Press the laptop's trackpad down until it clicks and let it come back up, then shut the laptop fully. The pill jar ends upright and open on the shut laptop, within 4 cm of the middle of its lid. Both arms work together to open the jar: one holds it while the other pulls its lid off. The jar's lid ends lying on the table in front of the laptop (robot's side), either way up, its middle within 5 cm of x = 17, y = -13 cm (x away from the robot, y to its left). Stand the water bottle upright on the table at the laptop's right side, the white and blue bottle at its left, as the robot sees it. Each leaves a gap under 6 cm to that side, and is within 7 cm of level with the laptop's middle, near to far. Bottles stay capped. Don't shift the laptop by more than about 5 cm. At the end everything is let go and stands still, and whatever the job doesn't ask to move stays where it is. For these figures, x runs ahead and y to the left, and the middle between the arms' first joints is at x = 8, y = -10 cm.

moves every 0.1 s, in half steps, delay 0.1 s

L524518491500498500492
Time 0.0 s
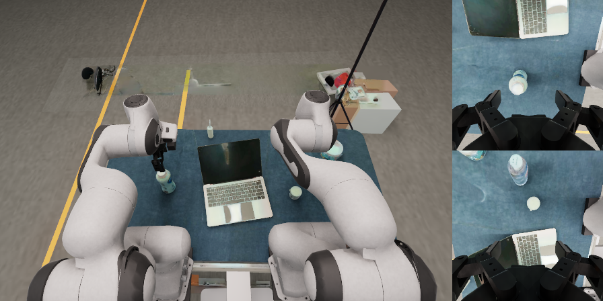C557 R560718381499600499499499400085e559632264 L433717381501600499503499400085e434633263

L547536483500498500492
L583564469502496501482
L596574464502496501487
L601580460502496501477
L602578463503494500486
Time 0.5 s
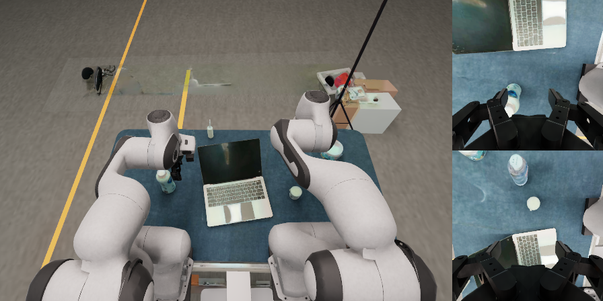C557 R560718381499600499499499400085e559632264 L450730374501600498506498400063e433634261

L601578465503494500473
L603580464500494500483
L603580464500494500477
L602578466500496500486
L601578465502496501473
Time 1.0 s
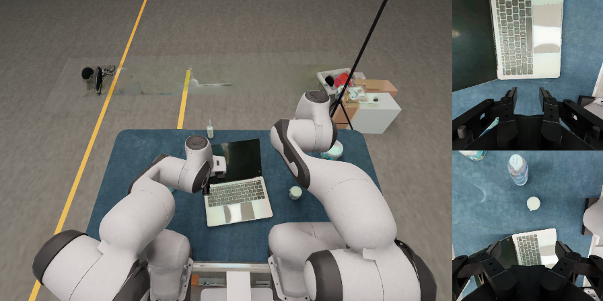C557 R560718381499600499499499400085e559632264 L476750364500600499510499401031e434631270

L601580465500494500482
L597588467500494500481
L590596469500496500491
L571598478500498500492
L561598485
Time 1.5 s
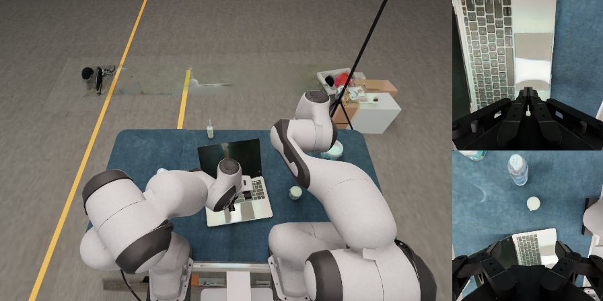C557 R560718381499600499499499400085e559632264 L499772354500600499514500401001e445626296

L539572494
L531554495e512528616
L518528496
L503506502
L498494503
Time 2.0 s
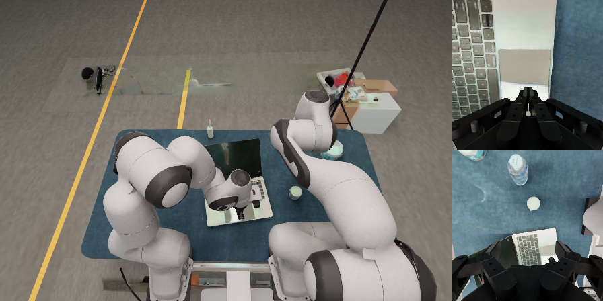C557 R560718381499600499499499400085e559632264 L507787352500600499514499401001e451631325

hold
hold
hold
hold
L502506501
L502510501
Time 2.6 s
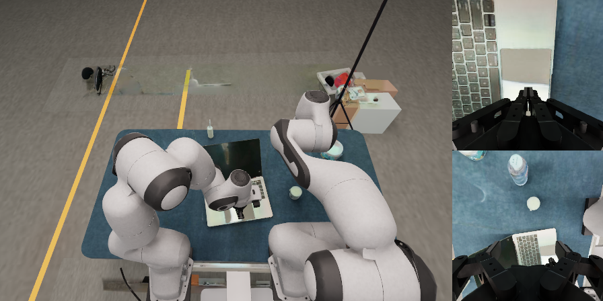C557 R560718381499600499499499400085e559632264 L507786352500600499514499401001e451630324

L500512500
L500508500
L500506500
L502506501
L502508501
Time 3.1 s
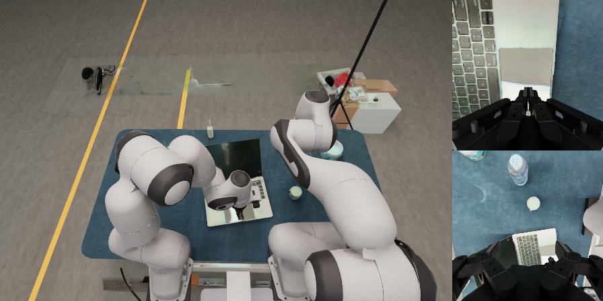C557 R560718381499600499499499400085e559632264 L506788352500600499514499401001e452631326

L502508501
L500506500
L500500500
hold
hold
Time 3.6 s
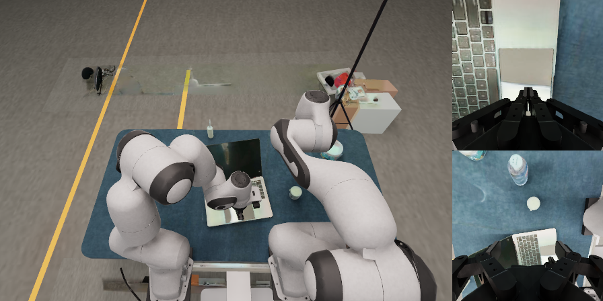C557 R560718381499600499499499400085e559632264 L507789352499600500514500401001e453632327

hold
hold
R505528496499508494500 L498474509
R511554496498514489500 L497446518
R518596493498522479500 L485420554
R520614493496528475500 L479418576
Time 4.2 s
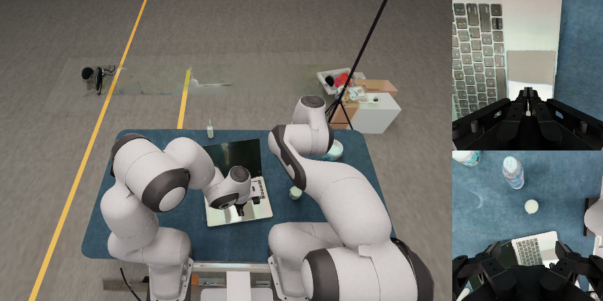C557 R561725380504600497492498400085e557631266 L506782356500600499514499401001e450629321

R524624491496530472500 L480426597
R523622492497530473500 L482432606
R526620495498526476500 L479434609
R526620492497524480500 L479432606
R529608494498512489500 L477432605
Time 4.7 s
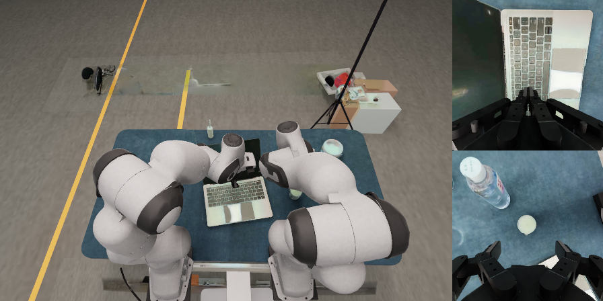C557 R567756377524596490466499406085e552625287 L501764382501600499514499401001e447626310

R528596496 L478432603
R520568497 L479434606502502501499
R514548498 L480434607
R506518502 L480444612
R503504502 L480454615
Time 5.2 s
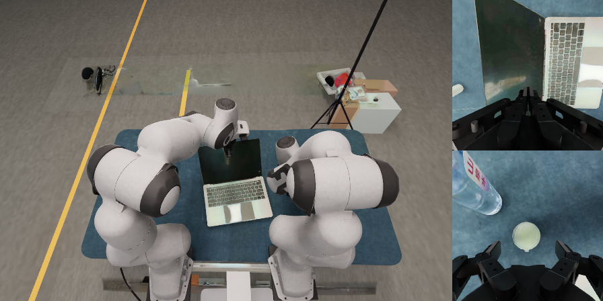C557 R572775375527596489463499407085e556624309 L495746409500600501514501401001e444628318

L484482610
L486502597
L496536559
L498556533
L500558510
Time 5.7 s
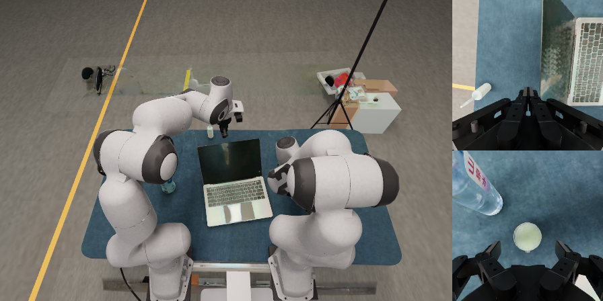C557 R572775375527596489463500407085e556624310 L492747431500600500513500401001e439634336

L499546504
L496518502
hold
L500496503
L499496502
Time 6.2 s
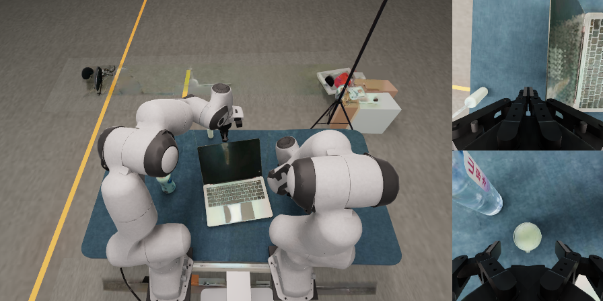C557 R572775375527596489463500407085e556624310 L492755432500600500513500401001e439636341

hold
hold
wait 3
R507520498 L503494475
R516540495 L506488452
R519552494502500501493 L512474417500502497499
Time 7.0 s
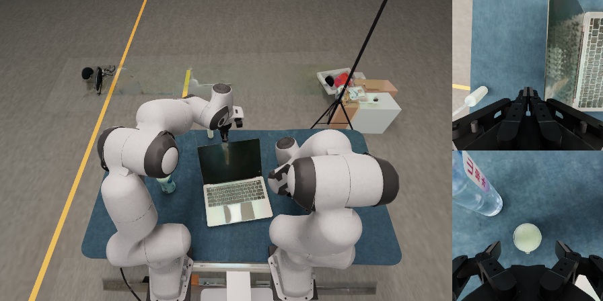C557 R573777375528595489463500407085e557625312 L492754430499600501513501401001e440635337

R518544499500502503493 L514468396499502494499
R509520504502500501460 L517468366496508485499
R502506504500500500460 L518472351498514476499
R499500502500500500460 L516492343498520466499
R498500499500500500460 L514506346499522462499
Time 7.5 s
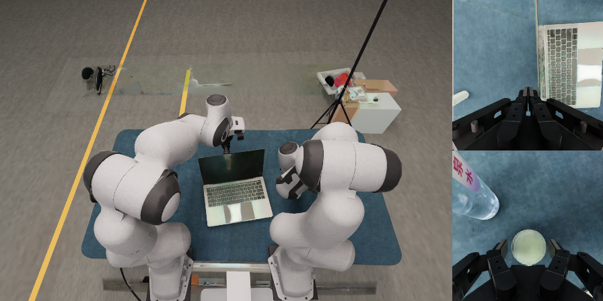C557 R576784374527596489462500407061e562626320 L496743403512599501506501400001e444626308

R498478499500500500460 L511526357497522460499
R498456499500500500460 L510538368499522462499
R500446497500498500460 L512562377498520466499
R498456496 L510578386497516468499
R498484496 L509600404498510479499
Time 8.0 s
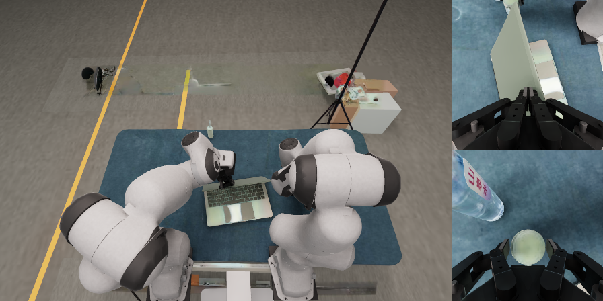C557 R576776375528595489463501407057e557624311 L500752368543590493486499401001e442626285

R500496500 L507612420501504488499
L509618444
L507616460
L506586482
L503562492
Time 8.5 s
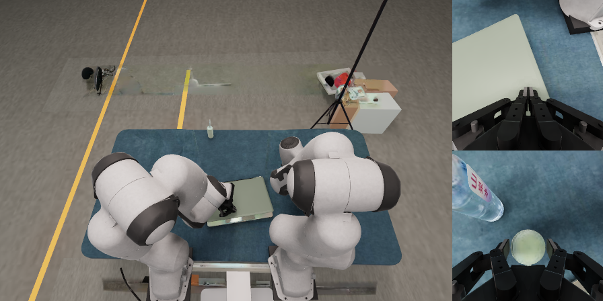C557 R576774374528596489463500407057e556624308 L502779350549587491482499402001e447626306

L503528502
L499520502
L499514502
L499514502
L499508502
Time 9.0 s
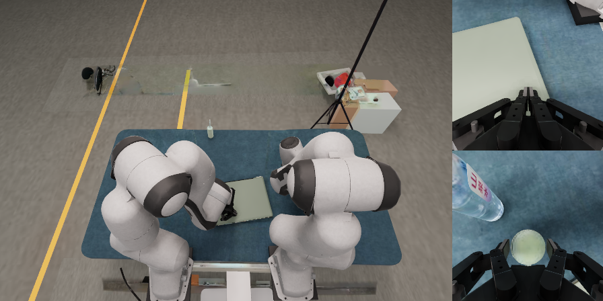C557 R576774374527596489463500407057e556624309 L502786350549586491483500402001e452629320

L499504502
L499504502
L499504502
L499504502
L499504502
L499504502
L499504502
R472496497500494500490 L498484503499494484514
R446492495500488500490 L498462506498488469514
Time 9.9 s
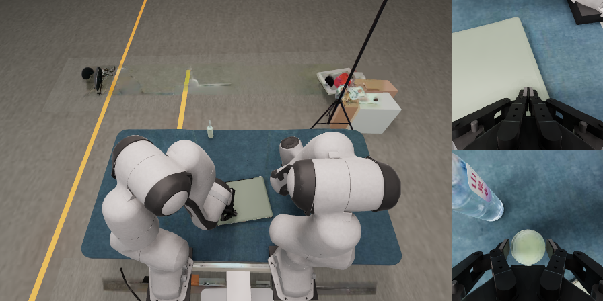C557 R575774374527596489464500407057e555624308 L503786350551586492483500401003e451629320

R406488490501482498490 L491458523500484456528
R389484485501476498490 L482472534499484457519
R376488486500474500490 L485496551499482454535
R379490485500476500490 L480506557499482454527
R382496488498476499490 L482514554500484456536
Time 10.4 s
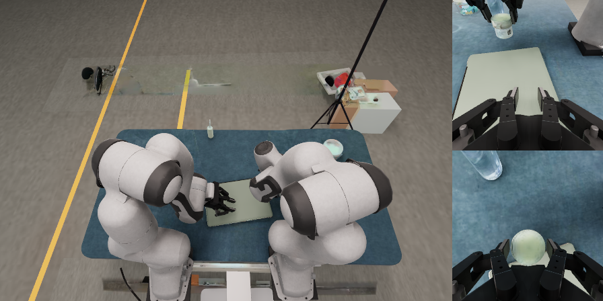C557 R549772372528596496484500401057e550624302 L501779358580561501499502400036e443630324

R381498489500474497490 L486514549499486457526
R378504490498474499490 L492524534500486463529
R381506489500476500490 L495532516500488470519
R396518490500482500490 L500524500501494486511
R409528492501486498490 L502506501
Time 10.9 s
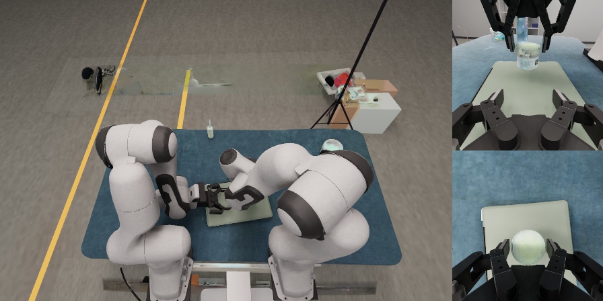C557 R517773369528596502508500400057e547625306 L498784367594532512512499401077e435644351

R441532496 L500494503
R463526503 L500496500
R490512503 L499502494
L498502499
hold
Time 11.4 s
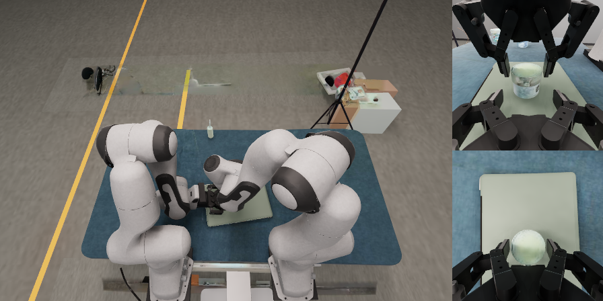C557 R505779368528596503513500401057e545627320 L498784367594531512512500401078e434645353

hold
hold
hold
hold
hold
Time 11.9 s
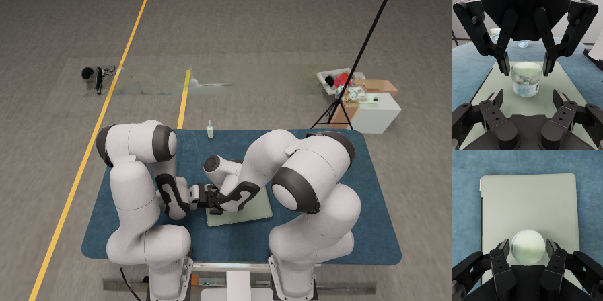C557 R506778369529596504512500401057e545627320 L498784367594531512512500401078e434645353

hold
L520504503498500499493
L538508506498500499493
L546510509500500500491
L537508507502502501495
L516502505500500500460
L503502502500500500460
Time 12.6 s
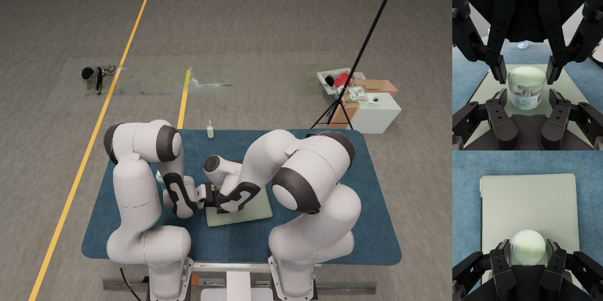C557 R506778368529596504512500401057e545627319 L506785368595531511512500401065e437647355

L497502500500498500460
L499500502500500500460
L501500498500500500460
L501500498500500500460
L501500498500500500460
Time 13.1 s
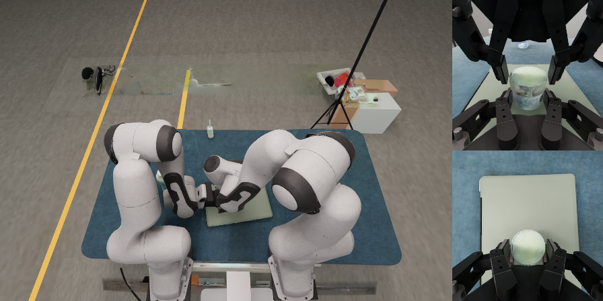C557 R506778368529596504512500401057e545627319 L506785369594531512512500401046e437647355

R499488502
R499478502
R497460500
R496448499 L497506498
R498454499
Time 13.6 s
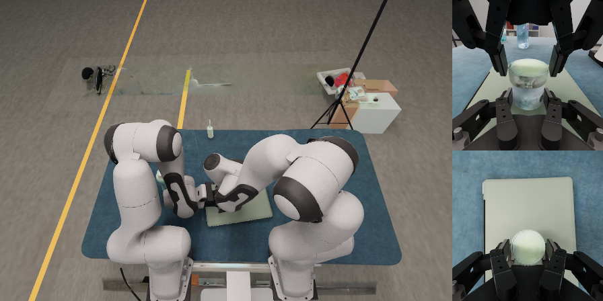C557 R506773369529596504512501401057e545626313 L506785368594531512512500401046e437647355

R502470494
R502492494 L498498506
R502498497 L498498503
R502502497
R501502496
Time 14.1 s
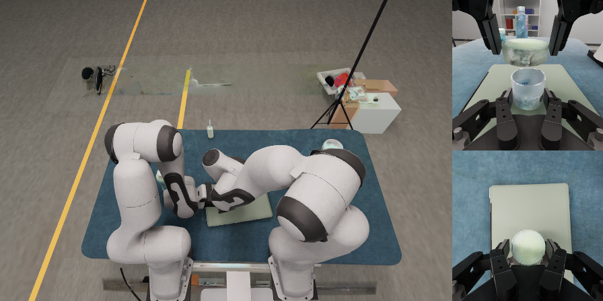C557 R506767369529596505512501401057e545625304 L506785368594531511512500401046e438647355

R501502496
R501502496
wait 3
R497502473500506500490 L500504500
R496502448500512500490 L500508500
R492506410500518500490 L500508500500500500539
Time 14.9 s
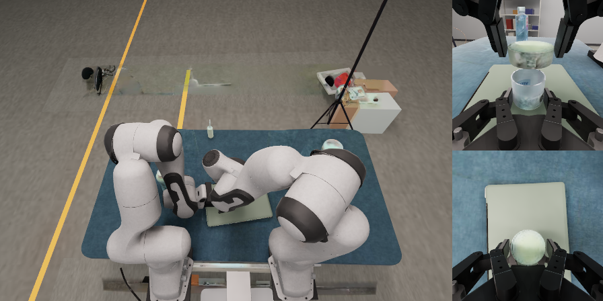C557 R505768366529596502509500400057e545625303 L506785368594531512512500401046e438646354

R492508390501522498490 L502506501500500500539
R491522381501526498490 L473490500497500518539
R492530387503526500490 L445476497495500536530
R492540397502524501490 L423432503502516544521
R493546402502522501490 L428402507510532537512
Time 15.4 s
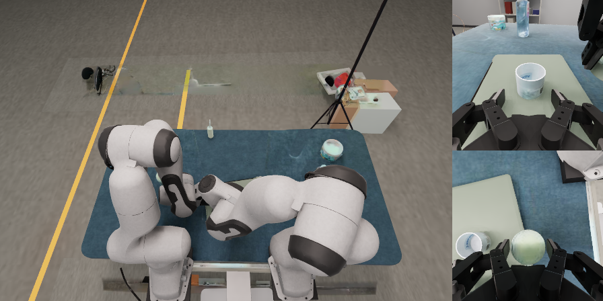C557 R503773338530595496488500401057e545625293 L498783368588546510510501401077e438639343

R493560428500518500490 L420396521512538534500
R493570452499512502490 L416394520512538534500
R496562485 L415396514512542534500
R498546499 L413396520512542534500
R498524506 L400410528511540536500
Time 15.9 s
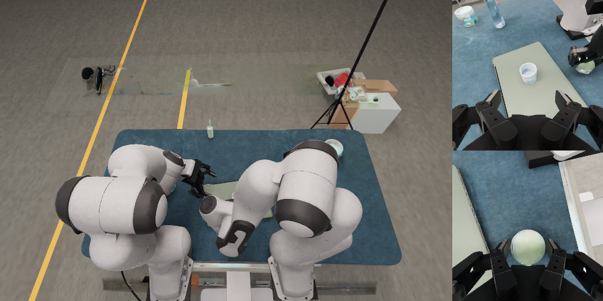C557 R502788323528596492477498403057e539627310 L478756373569572490473513405085e437625299

R496516502 L389422532511540536500
R497510500 L381442536512542534500
R499508502 L375456537512542534500
R497504500 L370480541514540535500
L371492544514540535500
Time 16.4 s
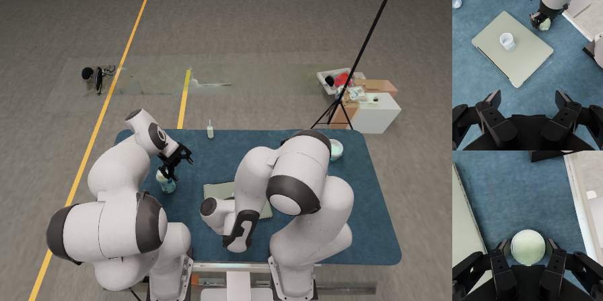C557 R502791324529595493477500403057e538629320 L447740381536591480436509424085e438625289

L382510542513536530500
L391518539511532526500
L429530525505518514500
L459534515
L488522509
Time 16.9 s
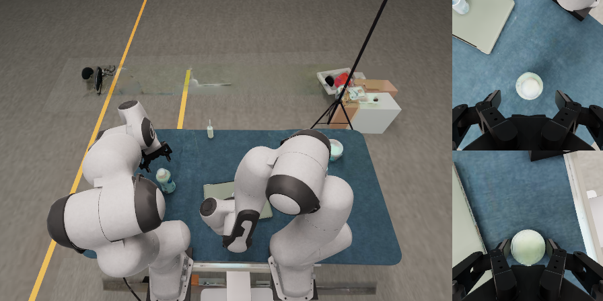C557 R502791324529596493477500403057e538629321 L421743389511598482418499443085e436625296

L495508506
L502496504
L503498502
L503500502
L503500502
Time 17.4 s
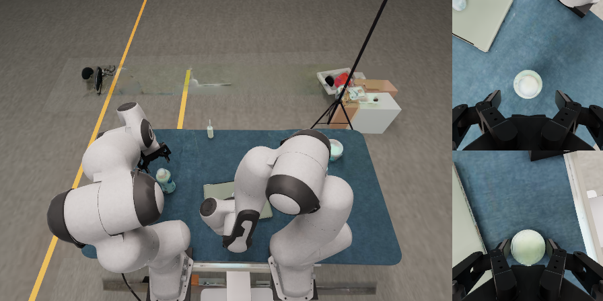C557 R502791324529596493477500403057e538629321 L420745390511598482418499443085e435625299

hold
hold
hold
R500500500500500500527 L502520497500500500484
R502500501500500500527 L504542491500498500484
R501470506500502500527 L506552489501498498477
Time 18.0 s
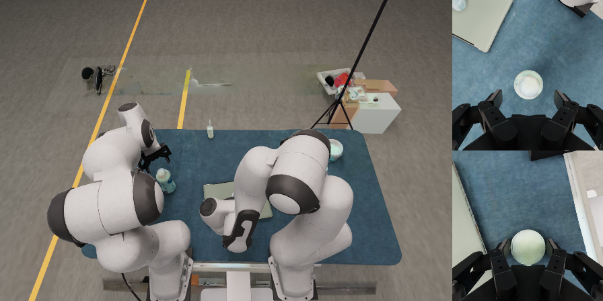C557 R502791324528596493477500403061e538629318 L420747389511598482418499443076e435625299

R502438511502504501520 L506542492501500498487
R512396531504506501511e554474242 L502516497501502498460
R520372540505506504500e582500235 L501504498500500500460
R535372563500508507500e589518292 L500498500500500500460
R548384583497510510500e571526363 L500498500500500500460
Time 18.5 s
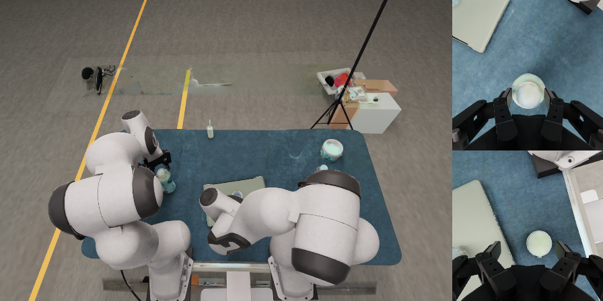C557 R504774331528596495472503404084e545626286 L421754388512598482418500443046e434625302

R571420590496510505500 L500484500500500500460
R575442587498508503500 L500470500500500500462
R579440585499506504500 L500462500500500500462
R585436580501506506500 L498464499500500500462
R597448571502508504500 L498484499
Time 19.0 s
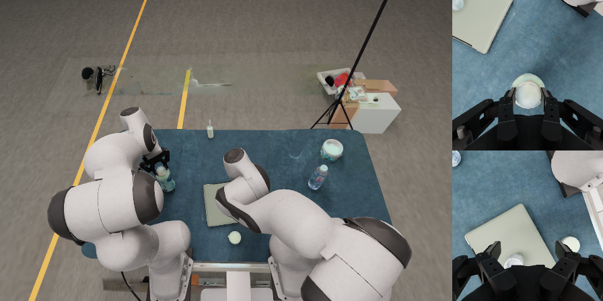C557 R522753354522597493464501407084e554630267 L421749388512598482418500443038e435625300

R602456570502508504500 L498494499
R607462564499508504500
R610466559499508504500
R615474553499506504500
R618480550501506506500
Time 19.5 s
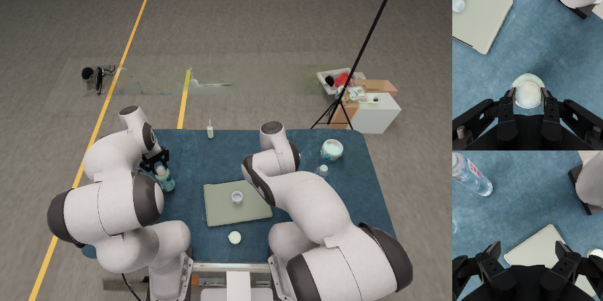C557 R547744370519598492456501410084e550631267 L421748388512598482418500443038e435625299

R620484546501506506500
R620486546501506506500
R620486546502508504500
R618486545502508504500
R606494538502506504500
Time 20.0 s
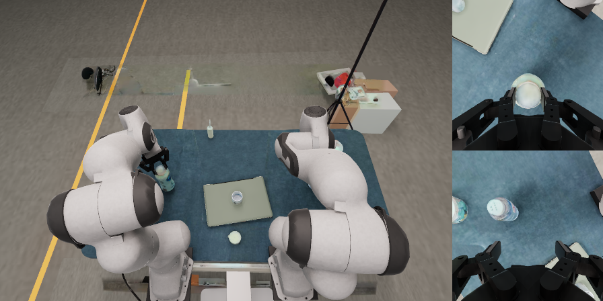C557 R582739383514599492449501414084e551626282 L421748388512598482418500443038e435625298

R591504532
R557520517
R534528508
R509520502
R502504501
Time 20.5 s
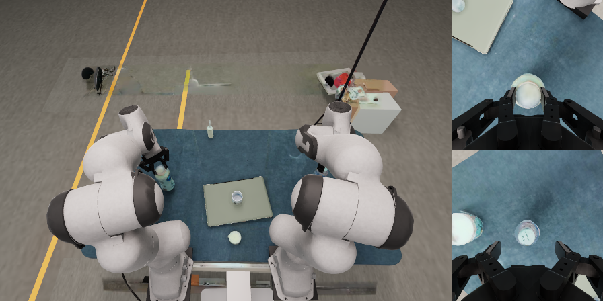C557 R600743388513599492447500415084e556624294 L421748388512598482418500443038e435625298

R498494499
R498496499
R497498498
R497498498
hold
hold
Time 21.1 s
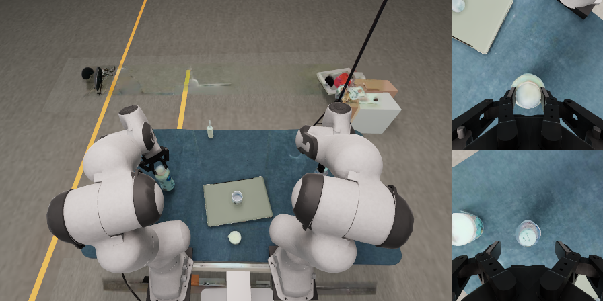C557 R600743388513599492447500415084e556624295 L421748388512598482418500443038e435625298

hold
hold
hold
R504520498499502502481 L523500482
R510542497499502502481 L546498464
R513552500500500500472 L574498443
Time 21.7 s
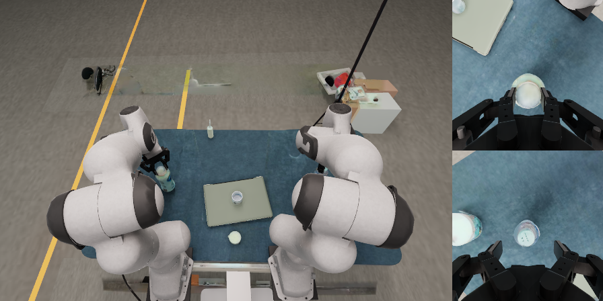C557 R600745388512599492447499415076e556624295 L424748386512598482418499443038e436625296

R512546501501500498481 L584498437
R507518500501500498460 L586498434
R504504501501500498460 L585498436
R503498502501500498460 L573504445
R502500501500500500460 L562512454
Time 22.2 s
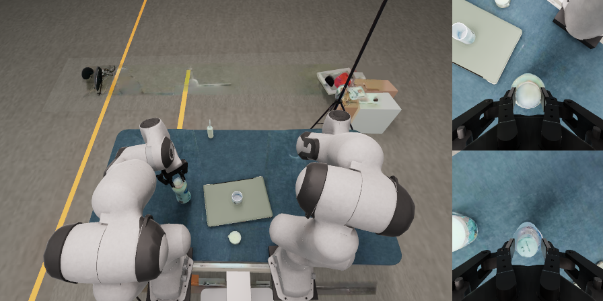C557 R601752387512599492447500415038e559624300 L444747370512598482418499443038e439628277

R502486501500500500467 L536526475
R502470501500500500469 L517536490
R502462501500500500469 L502532501
R499464502500500500469 L500524503
R499486502 L502512504
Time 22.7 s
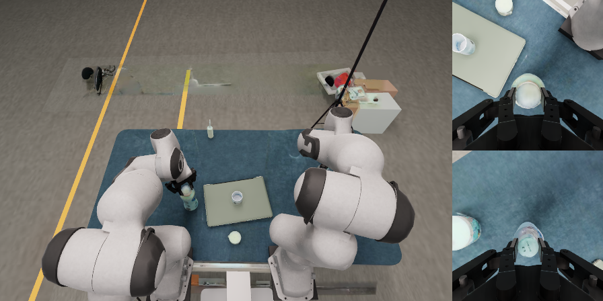C557 R602747387512599492447500415031e558624298 L451753365512598482418499443038e439629274

R500496503 L502510501
L500510500
R500498503 L502506501
R500498503 L502504501503500500540
R500498503 L502504501503500500540e511502498
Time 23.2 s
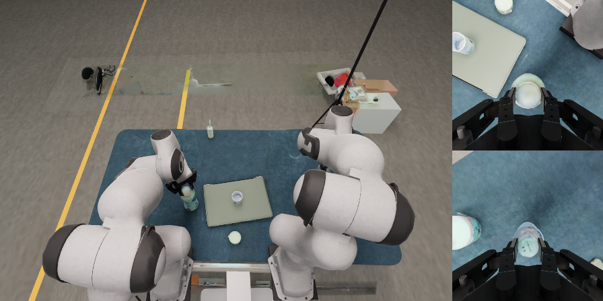C557 R601746387512599492447499415031e557624297 L451754365512598482418499443038e439628275

L502498501501500498540
L498490499500500500538
L498464499500500500529
L498442499500500500521
L497440498500498500512
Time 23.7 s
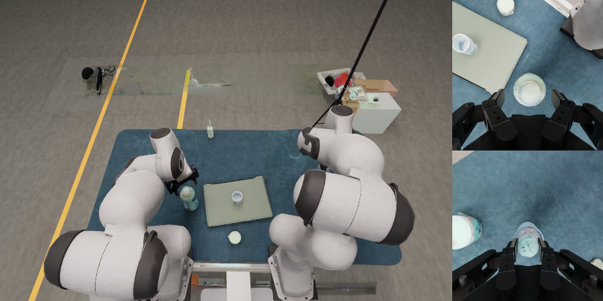C557 R602746387512599492447500415031e557624297 L451749365512598483418501443078e440630272

L496456499
L498484499
hold
hold
L497504500
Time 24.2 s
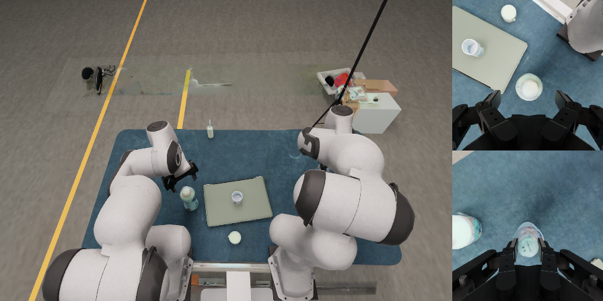C557 R602746388512599492447500415031e557624297 L451741365512598483418501442085e440632265

L497504500
hold
hold
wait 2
R474498491
R450498483
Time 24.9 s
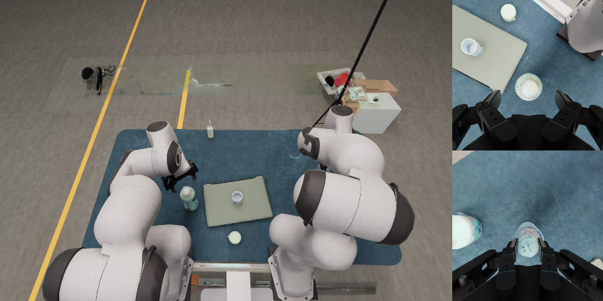C557 R601746387512599492447499415031e557624295 L451742365512598483418500442085e440632265

R417496471
R406496463
R403496460
R405498464
R406498465
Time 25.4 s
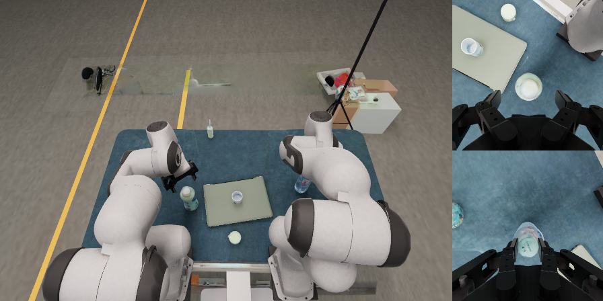C557 R580745380512599492447499415031e551626283 L451742365512598483418500442085e441632265

R406498465
R419504468
R432510474
R465524487
R486532495
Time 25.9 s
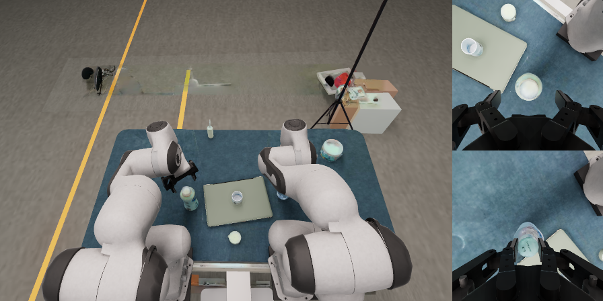C557 R560746373512599492447499415031e550629272 L451742365512598483418500442085e441632265

R500530500
R500522500
R500510503
R502508501
R503508500
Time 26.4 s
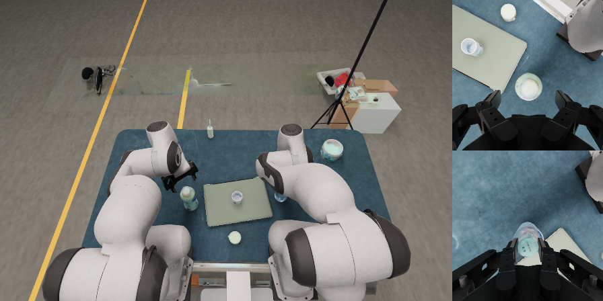C557 R558752372512599492447499415031e550628275 L451742365512598483418500442085e441632265

R503504500
R501504498501500498540
R501504498501500498540
R501496498501500498540
R503490500500500500540
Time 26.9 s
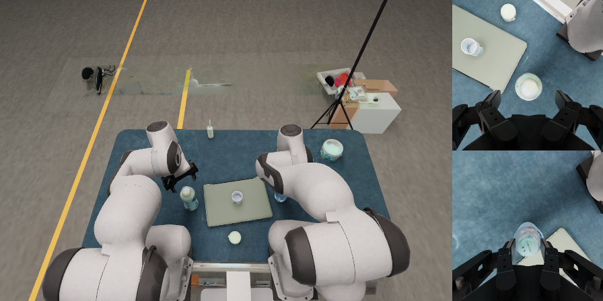C557 R558752373512599492447500415040e550627276 L451742365512598483418500442085e441632265

R501462498500500500536
R501440498500500500527
R500438497500500500519
R498454496499500502510
R498484496
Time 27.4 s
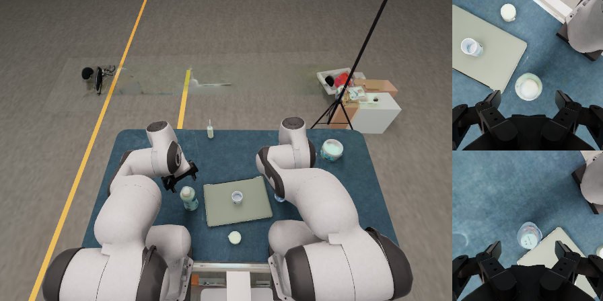C557 R559741373513599493447501415084e549631268 L451742365512598483418500442085e441632265

R498494499
hold
hold
hold
hold
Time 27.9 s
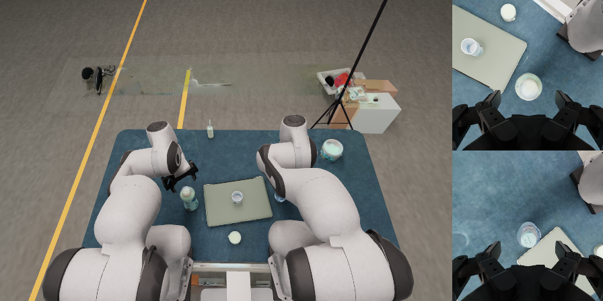C557 R559740373512599492447500416085e549631267 L451742365512598483418500442085e441632265

hold
hold
hold
hold
hold
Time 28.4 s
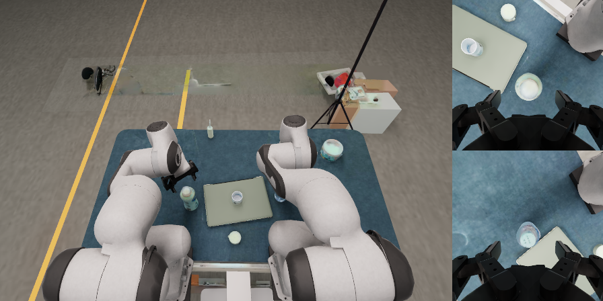C557 R558740372512599492447500415085e549631266 L451742365512598483418500442085e441632265

hold
hold
hold
hold
hold
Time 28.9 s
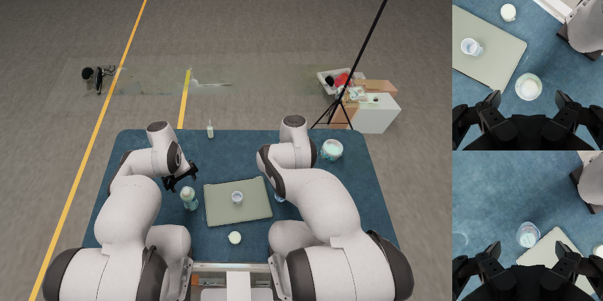C557 R558740372512599492447500415085e549631266 L451742365512598483418500442085e441632265

done
